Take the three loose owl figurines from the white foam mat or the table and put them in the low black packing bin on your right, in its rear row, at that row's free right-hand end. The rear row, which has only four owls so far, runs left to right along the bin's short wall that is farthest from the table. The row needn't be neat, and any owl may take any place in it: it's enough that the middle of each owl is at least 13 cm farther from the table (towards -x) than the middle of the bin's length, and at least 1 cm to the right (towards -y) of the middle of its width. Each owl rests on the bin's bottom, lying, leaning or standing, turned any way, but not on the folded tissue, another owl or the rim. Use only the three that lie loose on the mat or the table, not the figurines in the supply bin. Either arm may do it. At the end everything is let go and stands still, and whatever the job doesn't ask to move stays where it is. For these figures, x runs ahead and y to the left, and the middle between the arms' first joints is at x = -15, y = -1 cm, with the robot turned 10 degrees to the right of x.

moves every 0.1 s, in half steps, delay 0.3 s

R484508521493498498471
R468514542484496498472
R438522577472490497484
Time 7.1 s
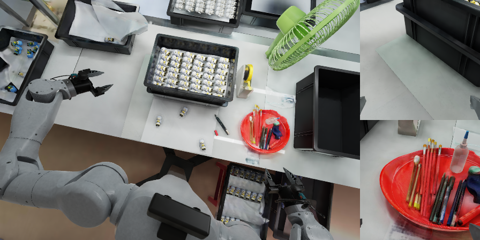C577 R604680233498558581600499503079e563611124 L409677339565555553563500422079e374619232

R422528600462488495500
R404524614465480501500
R403524613466476505500
R396526597466474513500
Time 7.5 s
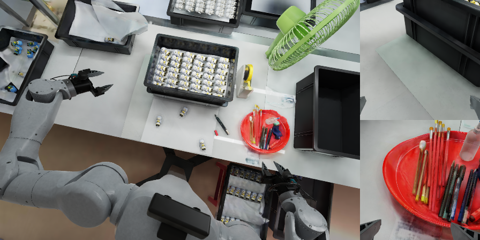C577 R598686242500572570600498503051e572611130 L409677339565555553563500422079e374619232

R390528581469474519500
R385530542464474509500
R378532506459474498500
R373530469458476485500
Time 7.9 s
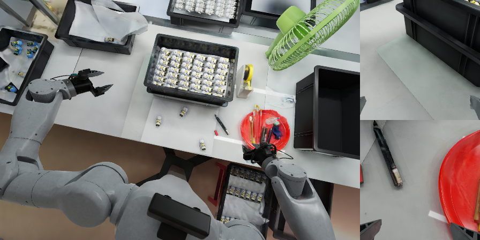C577 R577692262484586548598511514050e597610158 L409677339565555553563500422079e374619232

R375526442458478474500
R384520437468480478500
R399518447478482483500
R424514456485490490500
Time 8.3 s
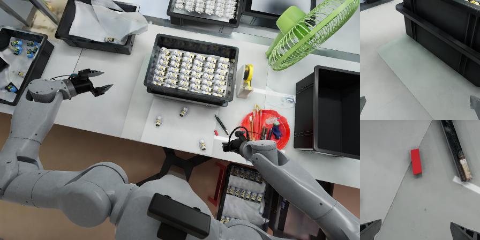C577 R554698261483597519597513521050e606599192 L409677339565555553563500422079e374619232

R440510466492490497500
R468506481496494501500
R487502493
hold
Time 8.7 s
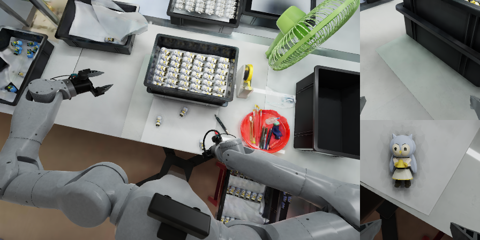C577 R536701251493600503596506527050e601597216 L409677339565555553563500422079e374619232

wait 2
R488510520500500494500
R481520541500502489500
R476530556500500483500
R473534559499500479500
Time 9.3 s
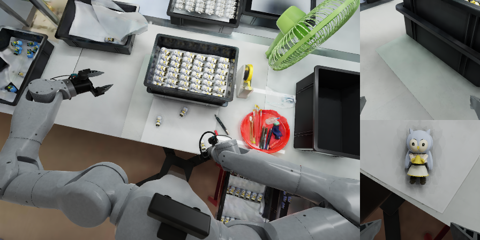C577 R533702250493600501596506528050e599598221 L409677339565555553563500422079e374619232

R476548548500498483500
R482562536502498490500
R497560514
R501552501
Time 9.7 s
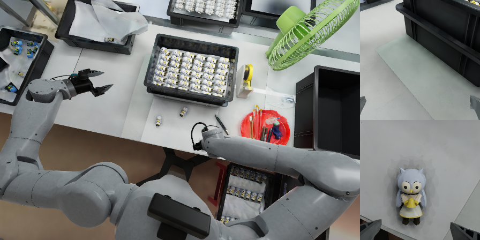C577 R530708261505600501596495526050e589601236 L409677339565555553563500422079e374619232

R503536497
R501524496
R500510500499500499460
R500504500499500499460
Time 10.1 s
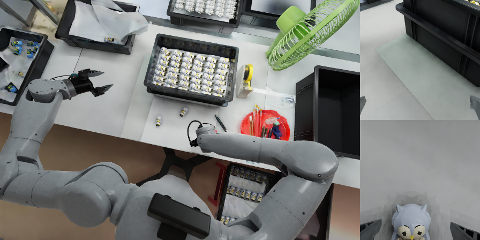C577 R529718264508600502596492527050e584607242 L409677339565555553563500422079e374619232

R501502501500500500464
R501500501500500500472
R501500501500500500472
R503500500501500499472
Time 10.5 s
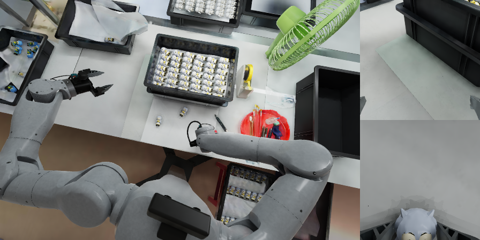C577 R528720264508600501596492527028e583609243 L409677339565555553563500422079e374619232

hold
hold
hold
hold
R499484499
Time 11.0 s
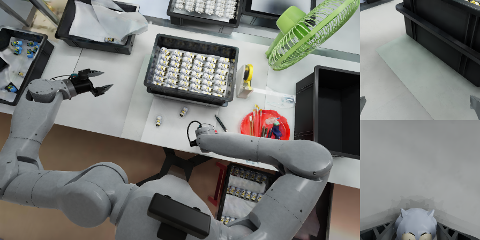C577 R529720264509600502596491527028e583608243 L409677339565555553563500422079e374619232

R497466500
R502440493
R509422480501502501490
R532458438501506501490
R554500403503508500490
R563532375497512500490
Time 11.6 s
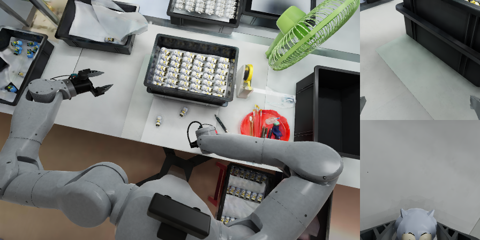C577 R529712261509600501596491527028e586605240 L409677339565555553563500422079e374619232

R562544377497514500490
R560554378496514501490
R558556378496514501490
R563562381496518501490
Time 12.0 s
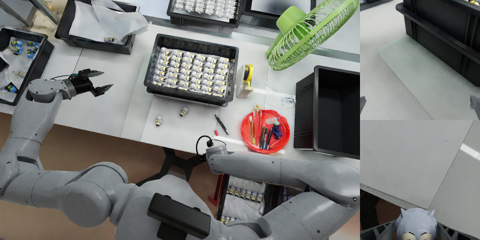C577 R540713243510599503597490521028e596603226 L409677339565555553563500422079e374619232

R563566384496518501490
R569570390496518499490
R570574391496518499490
R573572391496518499490
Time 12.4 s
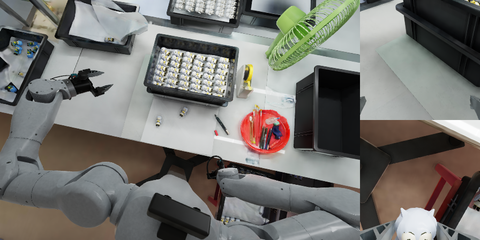C577 R550723223509600502599491514028e603608210 L409677339565555553563500422079e374619232

R573570388497518497490
R569556381497518497490
R565542371496516499490
R559524365497516497490
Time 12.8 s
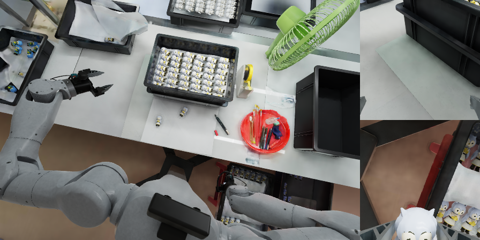C577 R566740201509600501600491502028e606612193 L409677339565555553563500422079e374619232

R558512361497516497490
R549496358497518497490
R551486362499516496490
R545484374501516499490
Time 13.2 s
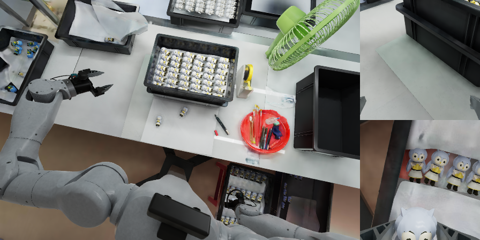C577 R578747176509600500599491492028e605612180 L409677339565555553563500422079e374619232

R549484375500510497490
R543490381497506497490
R535496386497508500490
R523518428499508499490
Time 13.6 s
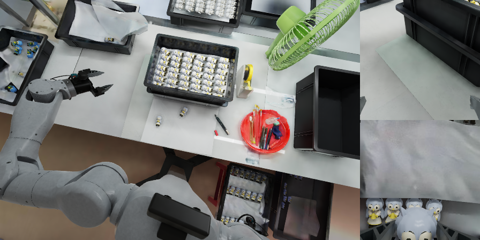C577 R587745148510600499598490480028e603609168 L409677339565555553563500422079e374619232

R516538465499506496490
R510530499504508496490
R507512507504506496490
R504502507
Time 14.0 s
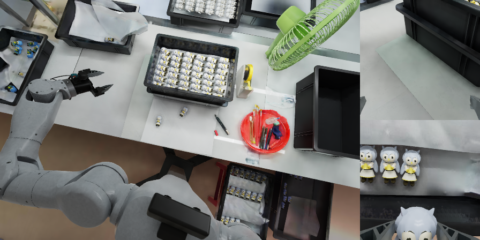C577 R592746129509599496597490478028e598608156 L409677339565555553563500422079e374619232

R504500504
R503500503
hold
hold
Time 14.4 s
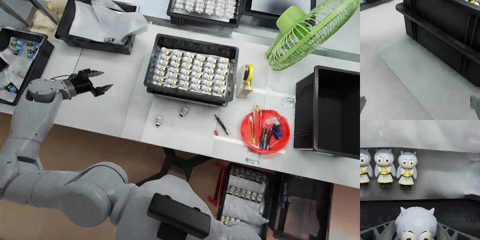C577 R593749129511599497596489475028e593610149 L409677339565555553563500422079e374619232

R524520499499500496490
R544538497496500490490
R564556500495504483490
R571566501493504479490
R575572506495504477490
R569576506495506477490
R558584505497506483490
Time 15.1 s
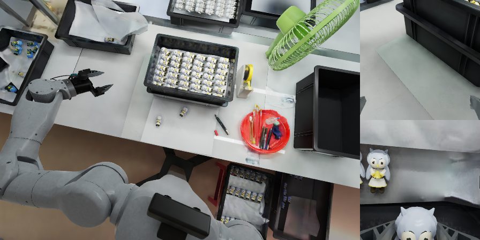C577 R603757127519598492595480477028e587617143 L409677339565555553563500422079e374619232

R547590505499504490490
R528578503500504494490
R514566509
R506546506
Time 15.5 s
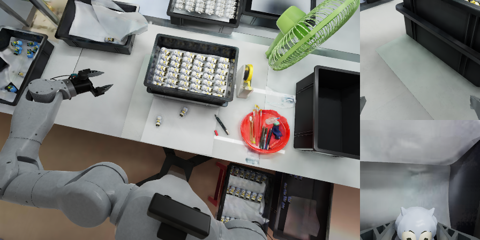C577 R617772126532594487591466478028e577635141 L409677339565555553563500422079e374619232

R503530506
R501516504500500500514
R497508503500500500508
R497502503500500500505
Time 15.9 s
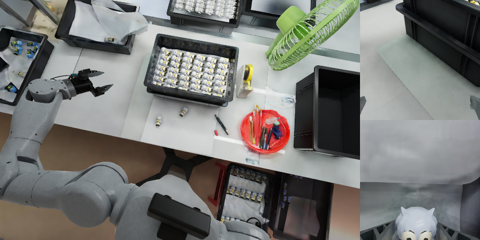C577 R620783126533593487590464477028e571651149 L409677339565555553563500422079e374619232

hold
hold
hold
hold
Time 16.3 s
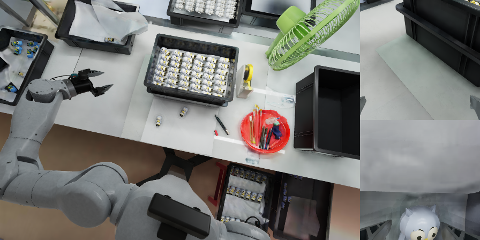C577 R620784126534593487590464477036e570654151 L409677339565555553563500422079e374619232

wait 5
R496484501
R493468504
R486436505501498501514
R479412509501498501514
R468404542501498504508
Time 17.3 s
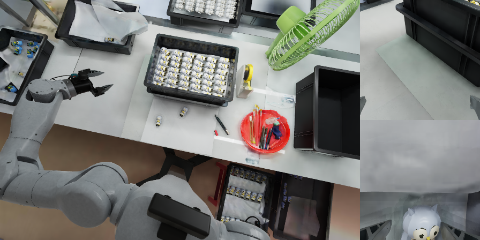C577 R620782127534593487590464476036e571649148 L409677339565555553563500422079e374619232

R460406577504500504500
R458418607508500503500
R455430609507500504500
R457440617508502506500
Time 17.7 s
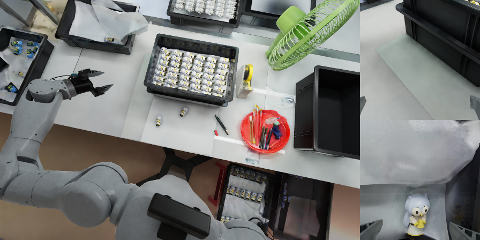C577 R616768131534593487590464474049e578631140 L409677339565555553563500422079e374619232

R459446622511502506500
R458446624513502504500
R457446622511502503500
R452448621511504506500
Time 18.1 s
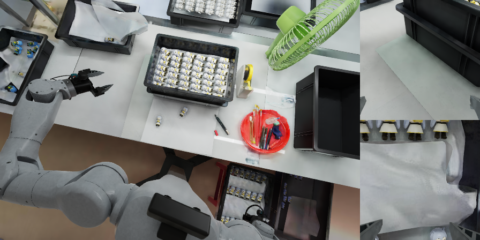C577 R608752158532595493589468468049e588615143 L409677339565555553563500422079e374619232

R451446622513504504500
R447444621514504503500
R440444622515506505500
R435444620515506505500
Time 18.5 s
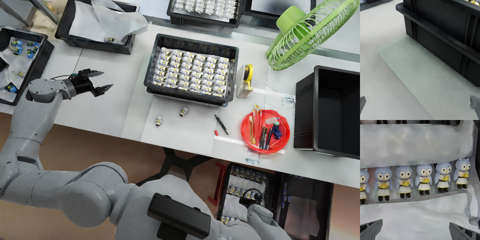C577 R599740183529596499589473463049e591611146 L409677339565555553563500422079e374619232

R430442620515504505500
R426440619515504505500
R424438620514502503500
R424436623516502502500
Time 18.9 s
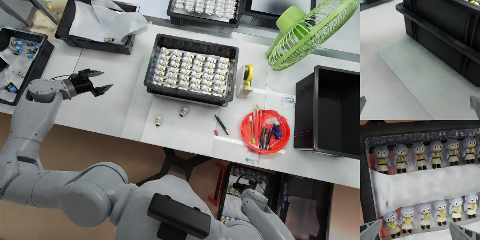C577 R588731202527596505588478457049e592613148 L409677339565555553563500422079e374619232

R414436630521506505500
R407438628520508509500
R406438621518506510500
R406440624520506509500e611454740
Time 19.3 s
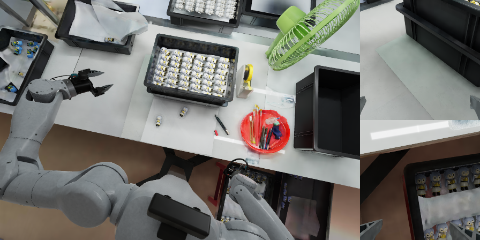C577 R573719221526596509587480454049e592626153 L409677339565555553563500422079e374619232

R427434623514502497500e612400786
R425436633514504500500e570414772
R457446608510504496500e548422715
R486456580509504492500e531430656
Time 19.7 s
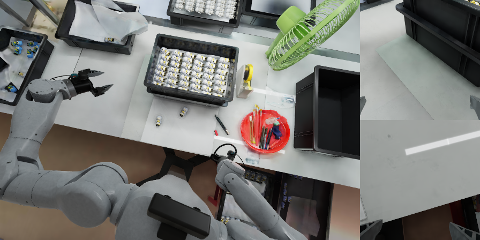C577 R553710241518597517586493449049e590644168 L409677339565555553563500422079e374619232

R507468554509502489500e518448594
R511480534507498493500
R501496507
hold
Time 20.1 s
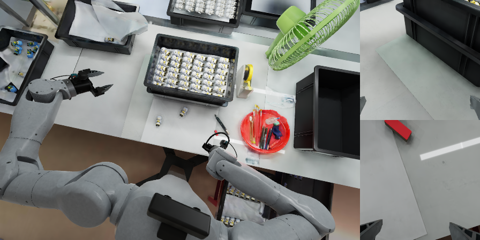C577 R543704255516596521585497447049e599636199 L409677339565555553563500422079e374619232

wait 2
R483502522504498510500
R462504542508496520500
R442504570510496519500e470550521
R425506586510494513500e445576544
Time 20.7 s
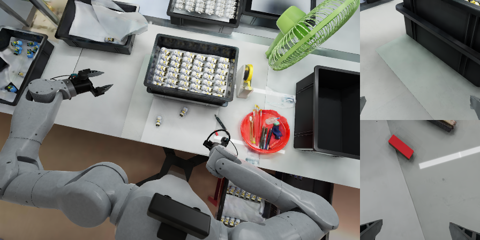C577 R544702258518596522585497447049e599634202 L409677339565555553563500422079e374619232

R406512590510492510500
R405510592510492507500
R405506594508492503500
R406504599507492499500e404550576
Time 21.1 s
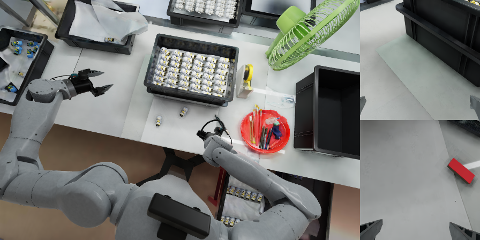C577 R532703274505595530587511451049e592642209 L409677339565555553563500422079e374619232

R415504587504494496500e401544567
R417506569500498497500
R437504555500498494500
R452498546500496492500
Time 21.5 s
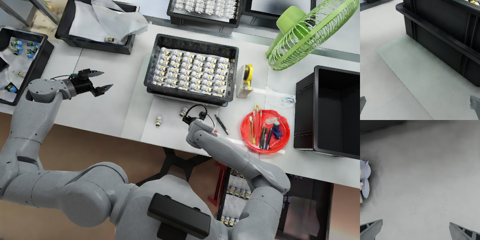C577 R515705293505593536589512456049e577651225 L409677339565555553563500422079e374619232

R476498524500498494500
R489496508
hold
hold
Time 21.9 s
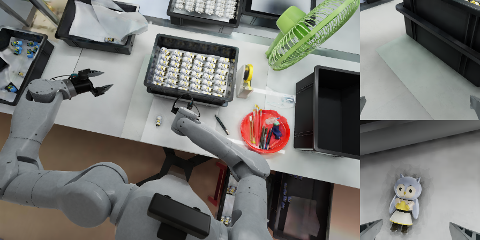C577 R504706303508593535590508458049e563653235 L409677339565555553563500422079e374619232

R504516513
R508532526497500500500
R509546527
R507550527496500501500e473520492
R505546520e471526487
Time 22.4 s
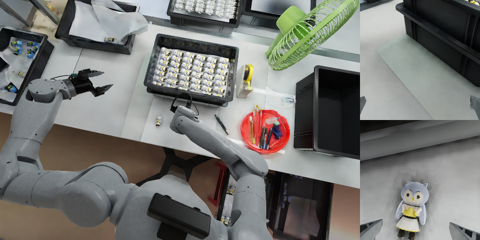C577 R504708306508593535590508458049e562653236 L409677339565555553563500422079e374619232

R497542508
R496528504
R500518503
R499510501500498500460e487514490
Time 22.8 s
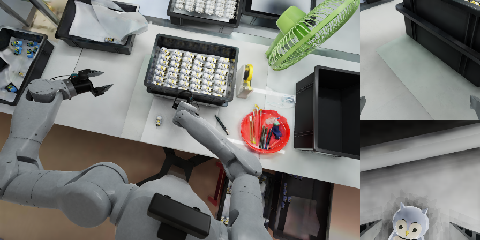C577 R506716311509594534590507458049e558655235 L409677339565555553563500422079e374619232

R499504499500498500460e489514488
R494504494499500501465
R496504496499500501473
R496502496499500501473
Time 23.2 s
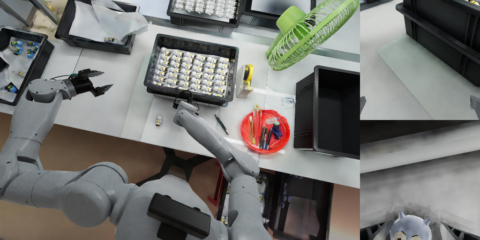C577 R506720312509594534591507458031e556657234 L409677339565555553563500422079e374619232

R499502496499500501473
R499502496
R497502497
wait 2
R501502499499500499514
R501502499500500500511
R500502500500500500508
R501498504
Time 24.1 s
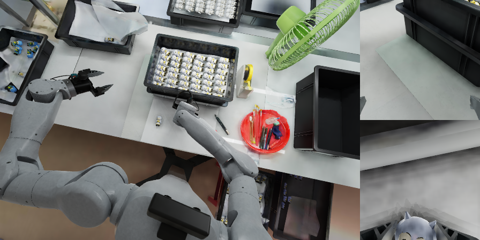C577 R506720312508594534591507458028e555658233 L409677339565555553563500422079e374619232

R501496504
R500496503
R497498497501512499500
R493500493501524496500
R489504491499514499463
R490502496499502501463
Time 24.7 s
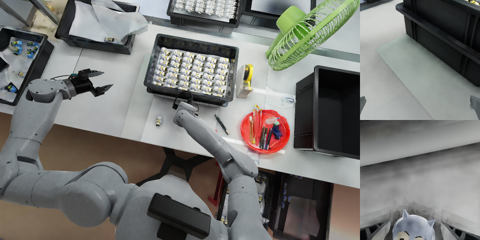C577 R506721311509594533590507456037e555658233 L409677339565555553563500422079e374619232

R499502499500502500472e492506494
R499502499500502500472e492506494
R496502496499500501472
hold
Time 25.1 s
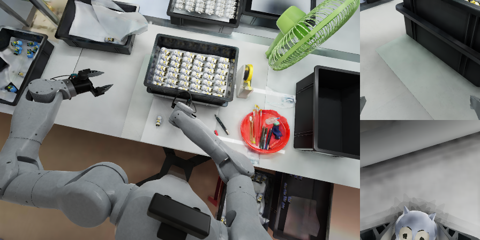C577 R505720311513594533586506449028e552659233 L409677339565555553563500422079e374619232

hold
hold
hold
R499486493
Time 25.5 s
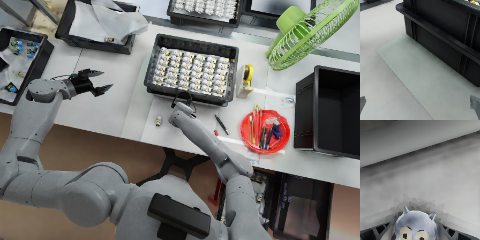C577 R505720311513594533586506449028e552659233 L409677339565555553563500422079e374619232

R496470490500500503490
R505452473503500509490
R518442452503498511490
R547460419501498510490
R571474401501496507490
R587488391500496503490
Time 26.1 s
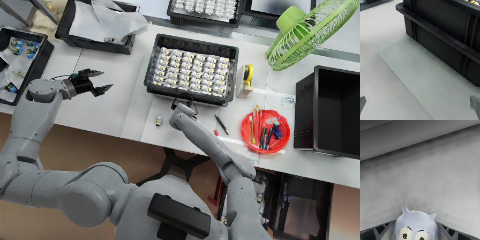C577 R504715307510594532586508449028e554660231 L409677339565555553563500422079e374619232

R587496389499496501490
R584502386496494496490
R586504384495494491490
R583510384495494489490
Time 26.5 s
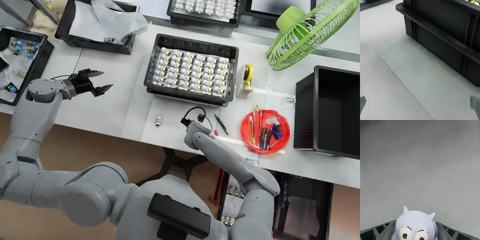C577 R516708285502594533587514452028e576657215 L409677339565555553563500422079e374619232

R584516383493494484490
R580524381490494484490
R577530381489494483490e529444394
R576540383489494483490e520442397
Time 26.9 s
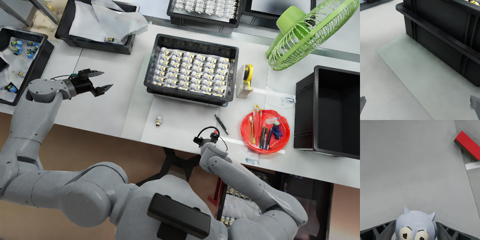C577 R533709263506595530590508456028e590649195 L409677339565555553563500422079e374619232

R569548378488494487490
R570554380489492488490
R570558383490492493490
R573562383487494493490e508424451
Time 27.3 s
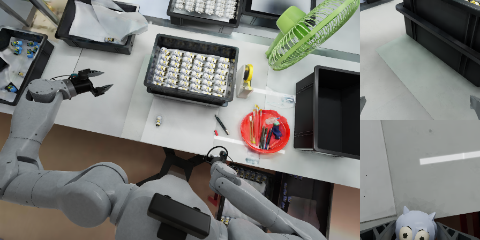C577 R547716240516595526592496461028e597637176 L409677339565555553563500422079e374619232

R577560384489494491490e504438463
R567560377489494494490
R569558375489492494490
R569554381490492493490
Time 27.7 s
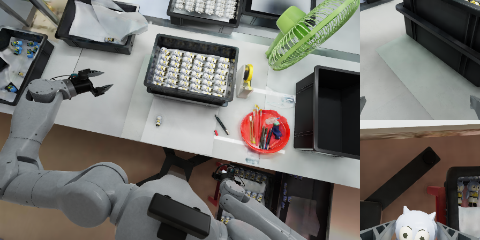C577 R561727219519596523594490467028e600622165 L409677339565555553563500422079e374619232

R572550381490492493490
R569544381492492494490
R569540381492494494490
R567538380490494496490
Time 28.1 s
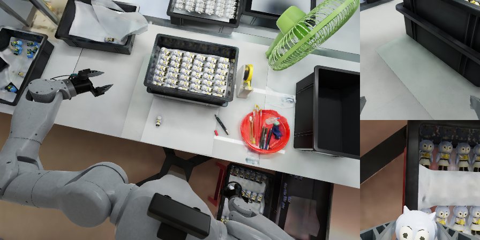C577 R572738199521596519595485472028e601614163 L409677339565555553563500422079e374619232

R566534381492492494490
R566532381493492496490
R559534379492494497490
R563534381493494496490e478528466
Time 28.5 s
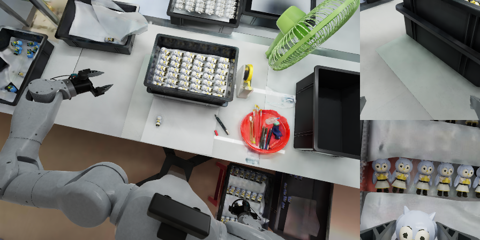C577 R588747173523596515596480478028e600612162 L409677339565555553563500422079e374619232

R557538384494494497490e471536456
R550538376493496498490
R542540388493498498490
R528546445496498499490
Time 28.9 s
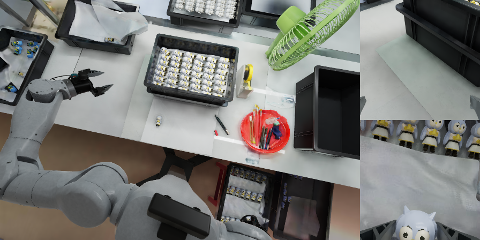C577 R601754151525596514596477483028e598617158 L409677339565555553563500422079e374619232

R513550479
R503532503
R500512506
R500504506
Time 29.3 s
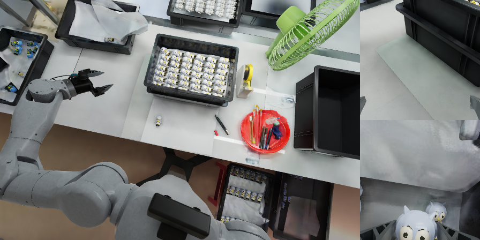C577 R609762133526596509596476487028e592625151 L409677339565555553563500422079e374619232

R500502506
R500502506
R500502506
hold
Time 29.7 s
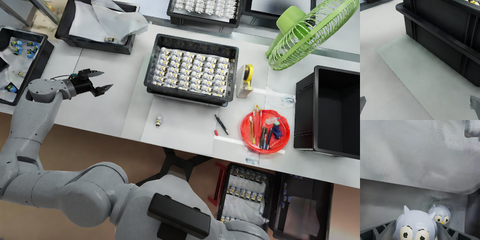C577 R609765132526596509596475487028e590629150 L409677339565555553563500422079e374619232

hold
hold
hold
R500520489
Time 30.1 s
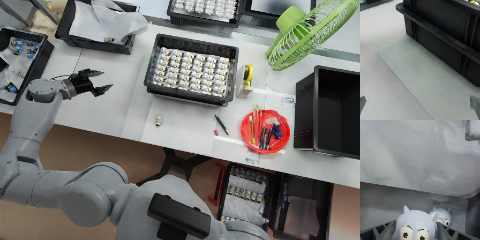C577 R609765133526596510596476487028e589630150 L409677339565555553563500422079e374619232

R500542480497500500490
R500564483
R504578490
R504568496
R503554503
R503536503
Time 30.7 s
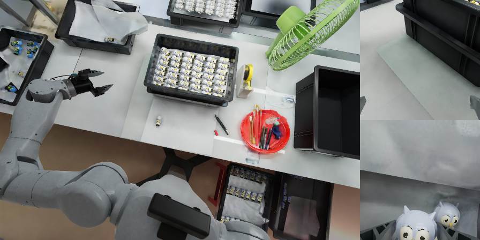C577 R610774129525596508596476488028e583639150 L409677339565555553563500422079e374619232

R500524503
R500512503501502499514
R500504503500500500508
R501500501500500500505
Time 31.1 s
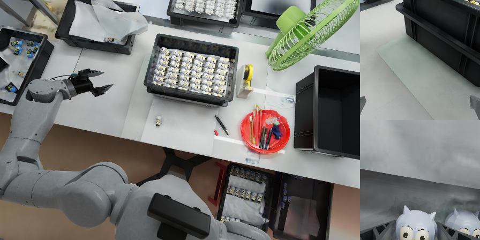C577 R611784129525596508596476487028e572653152 L409677339565555553563500422079e374619232

hold
hold
hold
hold
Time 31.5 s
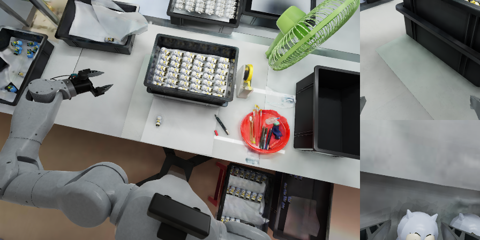C577 R611785129526596508596476487036e570655153 L409677339565555553563500422079e374619232

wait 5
R497484503
R494468503
R492434500499498501514
R489414503497498500514
R470410538497498503508
R452416571
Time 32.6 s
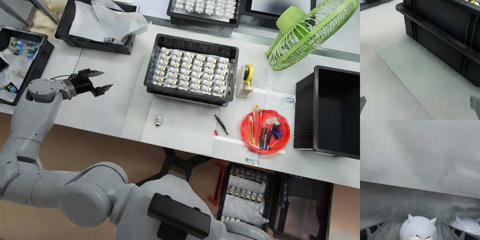C577 R610781131526596509596475486039e577647151 L409677339565555553563500422079e374619232

R442434598500500506500
R440450605498500507500
R438462615501500507500
R440466622503500506500
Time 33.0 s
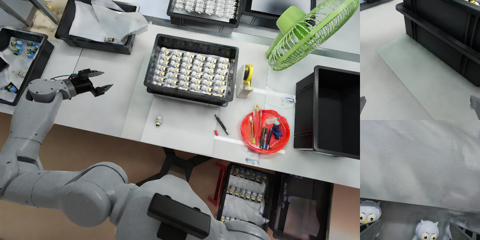C577 R602764141526596508596476486049e591627152 L409677339565555553563500422079e374619232

R438470620503500506500
R438470623503500506500
R437470622501500507500
R437470625501500507500
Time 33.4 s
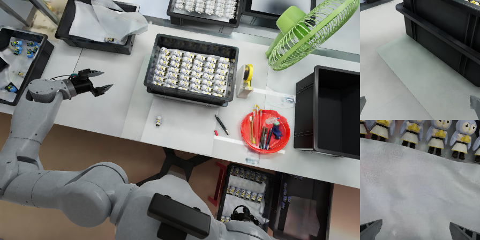C577 R591757160522597506597479486049e597619157 L409677339565555553563500422079e374619232

R435470623504500507500e489526488
R430468623504502510500e482538484
R420462605501504513500
R417458607504502516500
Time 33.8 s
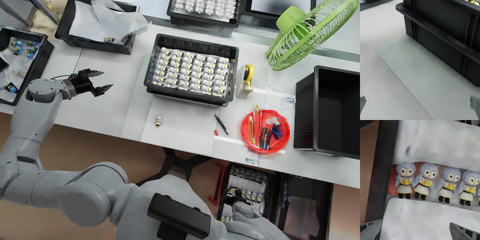C577 R577750187518598505598483487049e598620159 L409677339565555553563500422079e374619232

R417450610505500517500
R416444606505500517500
R412438599507502519500
R409434593507502521500
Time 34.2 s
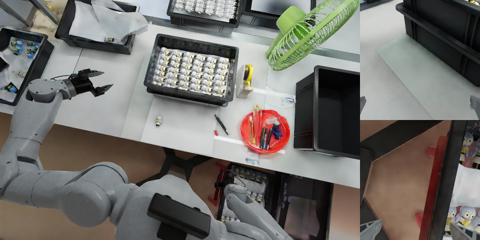C577 R562742207509600504599492486049e594628158 L409677339565555553563500422079e374619232

R406430584505500520500
R405426583507500519500e463576530
R402426583507502519500
R404426584507502516500
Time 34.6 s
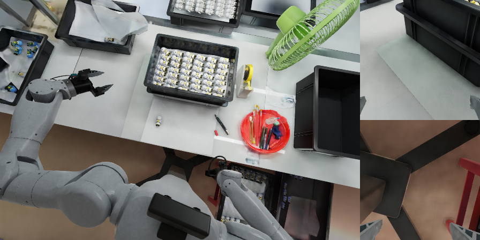C577 R544730224495600504599505485049e590640161 L409677339565555553563500422079e374619232

R398432587505500514500
R396436591504500513500e510528660
R403444596504498507500e529488700
R417450604506496500500
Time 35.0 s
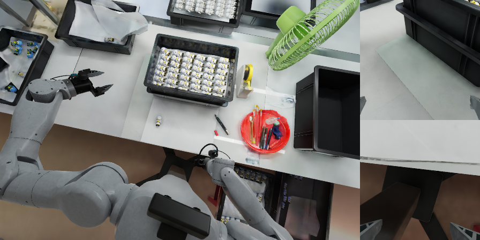C577 R525716238485599505597516484049e583654173 L409677339565555553563500422079e374619232

R413458609506496497500
R406464607e446468672
R403472607504498496500
R400478604501498496500
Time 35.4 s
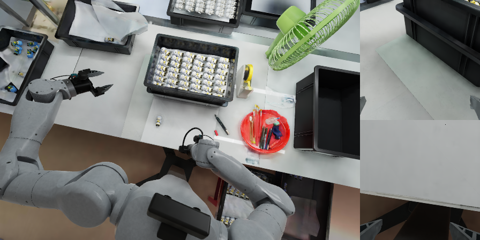C577 R505706254479598504596521483049e582655206 L409677339565555553563500422079e374619232

R398484598499498496500
R398486598499498493500
R406490587499498493500e385462577
R415492576499498493500
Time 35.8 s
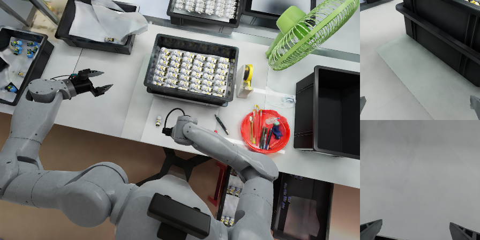C577 R487702275482598503597518483049e567650235 L409677339565555553563500422079e374619232

R441510548497500491500
R461524526499500493500
R481518510
R490504501
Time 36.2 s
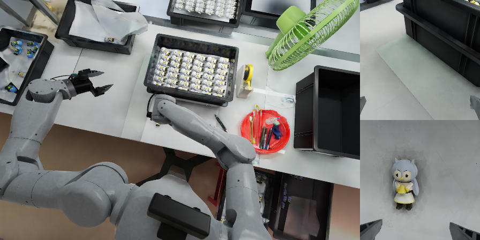C577 R470702291488599501598513483049e547644249 L409677339565555553563500422079e374619232

R496500499
hold
hold
R498520510500498500500
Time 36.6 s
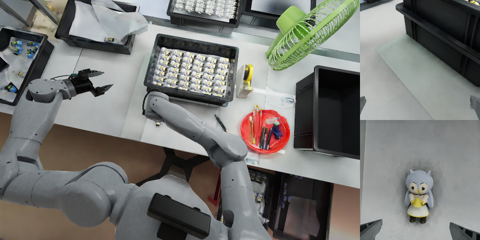C577 R467704294490599501598510483049e540642251 L409677339565555553563500422079e374619232

R498538518499496499500
R500552517
R496558513500496500500e468528481
R496552504e468536475
R489544491
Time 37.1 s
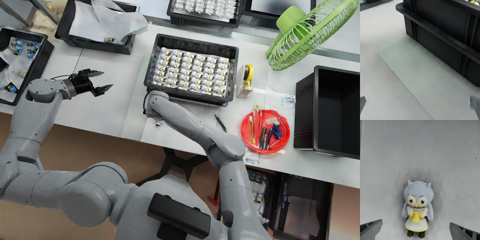C577 R467709297490600501598510485049e538643250 L409677339565555553563500422079e374619232

R489528494
R494518497
R496508499500500500460e485516487
R499504499499500499460e488516487
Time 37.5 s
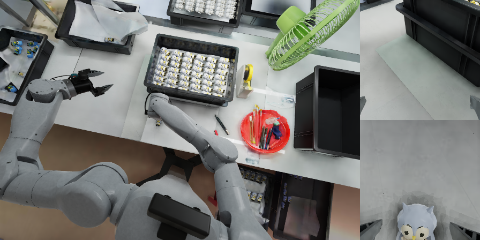C577 R467719298490600501599510486049e533648247 L409677339565555553563500422079e374619232

R493502493497502503464
R497502497499500501472
R500502497500500500473
R500502497500500500473
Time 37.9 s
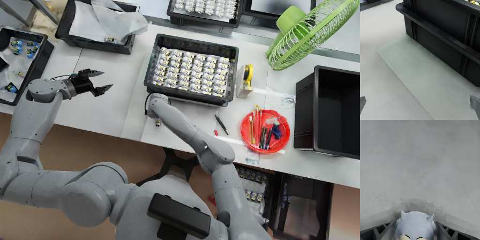C577 R466720298491600501599509486028e531650246 L409677339565555553563500422079e374619232

R501502499
R501500499
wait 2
R503484500
R503468500
R516444490503500503490
R530430479
R563446450503502506490
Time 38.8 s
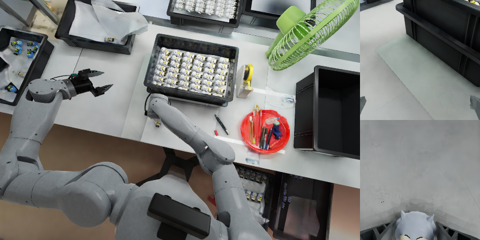C577 R466719297491600500599509487028e533650245 L409677339565555553563500422079e374619232

R591462427506502506490
R609482414506500503490
R608490410504500504490
R605496404503502506490
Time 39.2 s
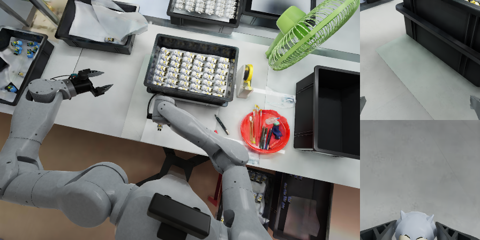C577 R474708288486599501598514486028e547650243 L409677339565555553563500422079e374619232

R604498403503502506490
R602504404
R602510404501504501490
R601520403
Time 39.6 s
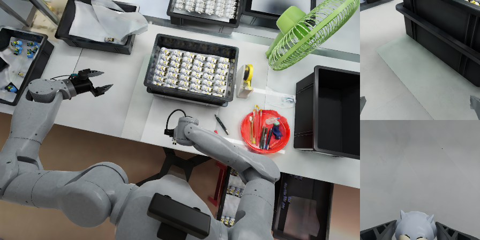C577 R492705272483599503598517487028e571651231 L409677339565555553563500422079e374619232

R602530402e564468347
R599544401497502494490e544466347
R594554399497504494490
R590564400497504491490
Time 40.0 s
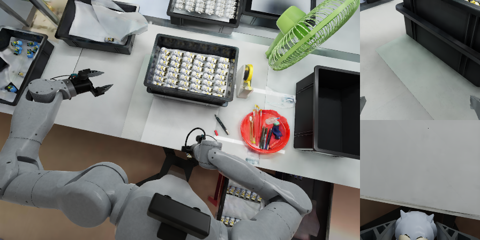C577 R514708251481598506597520486028e592644204 L409677339565555553563500422079e374619232

R592572403495504489490e513438401
R585576404495502489490e504448418
R584580403495504489490
R583578401493504490490
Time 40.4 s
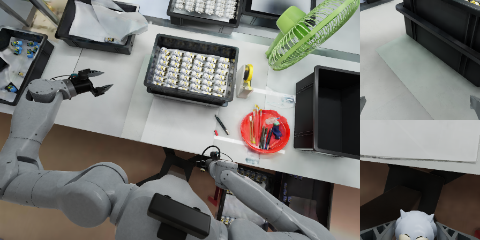C577 R532719234485599508598516485028e599634179 L409677339565555553563500422079e374619232

R585576404496502490490
R584568403497502491490
R584562397496502493490e498466472
R583552393497502494490e499466476
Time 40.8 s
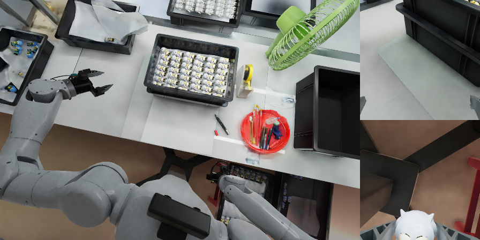C577 R548735216492599508598509484028e600624168 L409677339565555553563500422079e374619232

R579548380496502496490
R577538376
R579530380499500496490
R576520377
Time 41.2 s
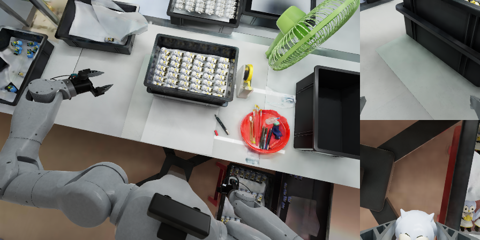C577 R565747197496600509598506482028e600617163 L409677339565555553563500422079e374619232

R573514374
R572512375497500497490
R572512375499502496490
R567514377
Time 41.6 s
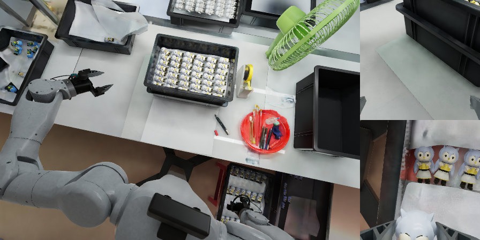C577 R578752176497600509598505482028e601613162 L409677339565555553563500422079e374619232

R565518377
R557524392e472542460
R547528405500500497490e463548453
R520538431
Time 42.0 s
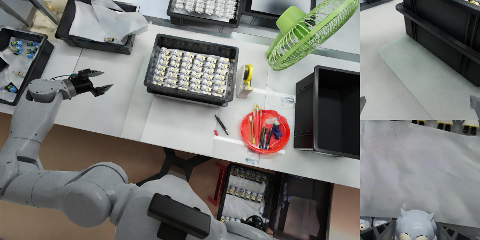C577 R595754149499600509598503481028e599615160 L409677339565555553563500422079e374619232

R499548459
R494534500
R497514508
R498504507
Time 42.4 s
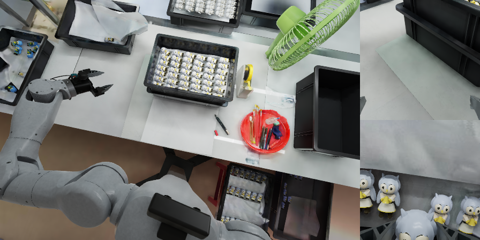C577 R604759133500600508598501482028e594622153 L409677339565555553563500422079e374619232

R500504506
R500504506
R498504507
R499502504
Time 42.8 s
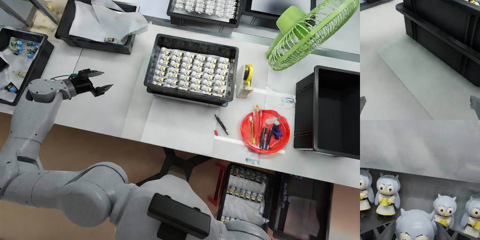C577 R603763132500600509598502481028e591626152 L409677339565555553563500422079e374619232

hold
hold
R496522499
R492544494503500497490
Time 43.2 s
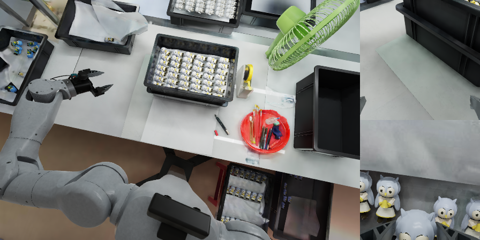C577 R603764133500600509598502481028e591628152 L409677339565555553563500422079e374619232

R490566496
R489578497
R493568501
R493554504
R497536503
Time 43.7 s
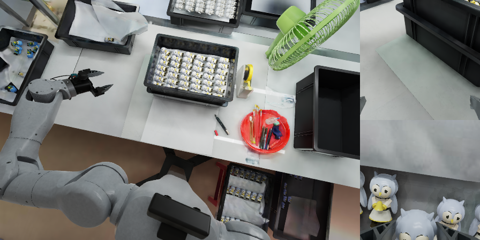C577 R602771131501600510598501482028e586635150 L409677339565555553563500422079e374619232

R499524504
R499512501501500499514
R499504501501500499507
hold
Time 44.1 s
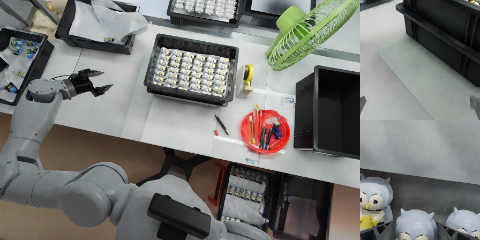C577 R602782131501599510598501481028e575651153 L409677339565555553563500422079e374619232

hold
hold
hold
hold
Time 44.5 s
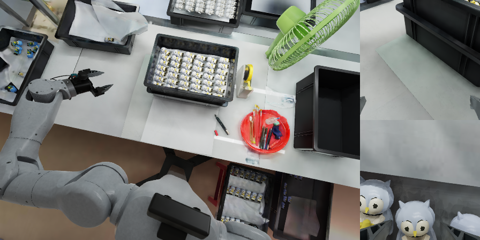C577 R601783131501599511598501481035e573653154 L409677339565555553563500422079e374619232

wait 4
R500486500
R500474500
R503446497
R504426499
R506402497499498501540
R509388497499498501540
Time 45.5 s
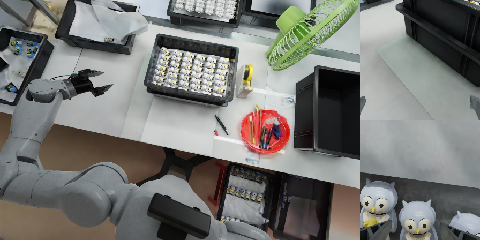C577 R601780132502599512598500481035e578646152 L409677339565555553563500422079e374619232

R507384496497498500529
R506384494497498500511
R500408492
R503430492
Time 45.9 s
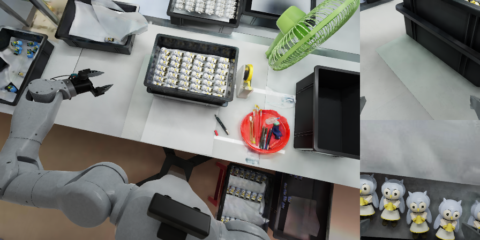C577 R602761133502599512598500480071e592625152 L409677339565555553563500422079e374619232

R501464496
R501488496
hold
hold
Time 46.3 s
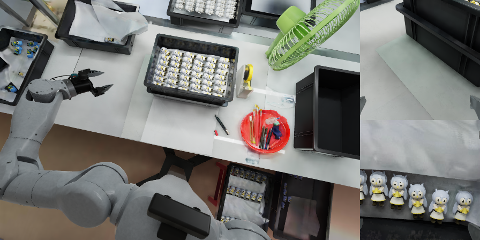C577 R602745133502599512598500480077e599611159 L409677339565555553563500422079e374619232

hold
hold
hold
hold
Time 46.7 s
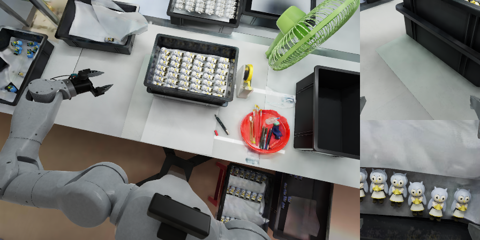C577 R602743132502599511598500481077e600610160 L409677339565555553563500422079e374619232

hold
hold
hold
hold
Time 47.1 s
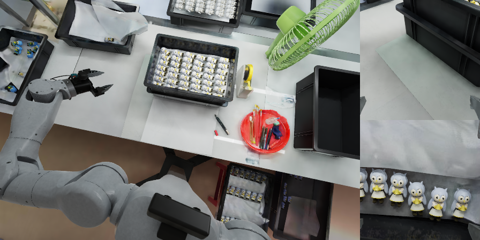C577 R602743132502599511598500481077e600610160 L409677339565555553563500422079e374619232

hold
hold
hold
hold
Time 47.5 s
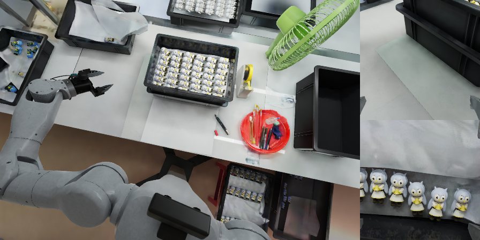C577 R602743132502599511598500481077e600610160 L409677339565555553563500422079e374619232

done
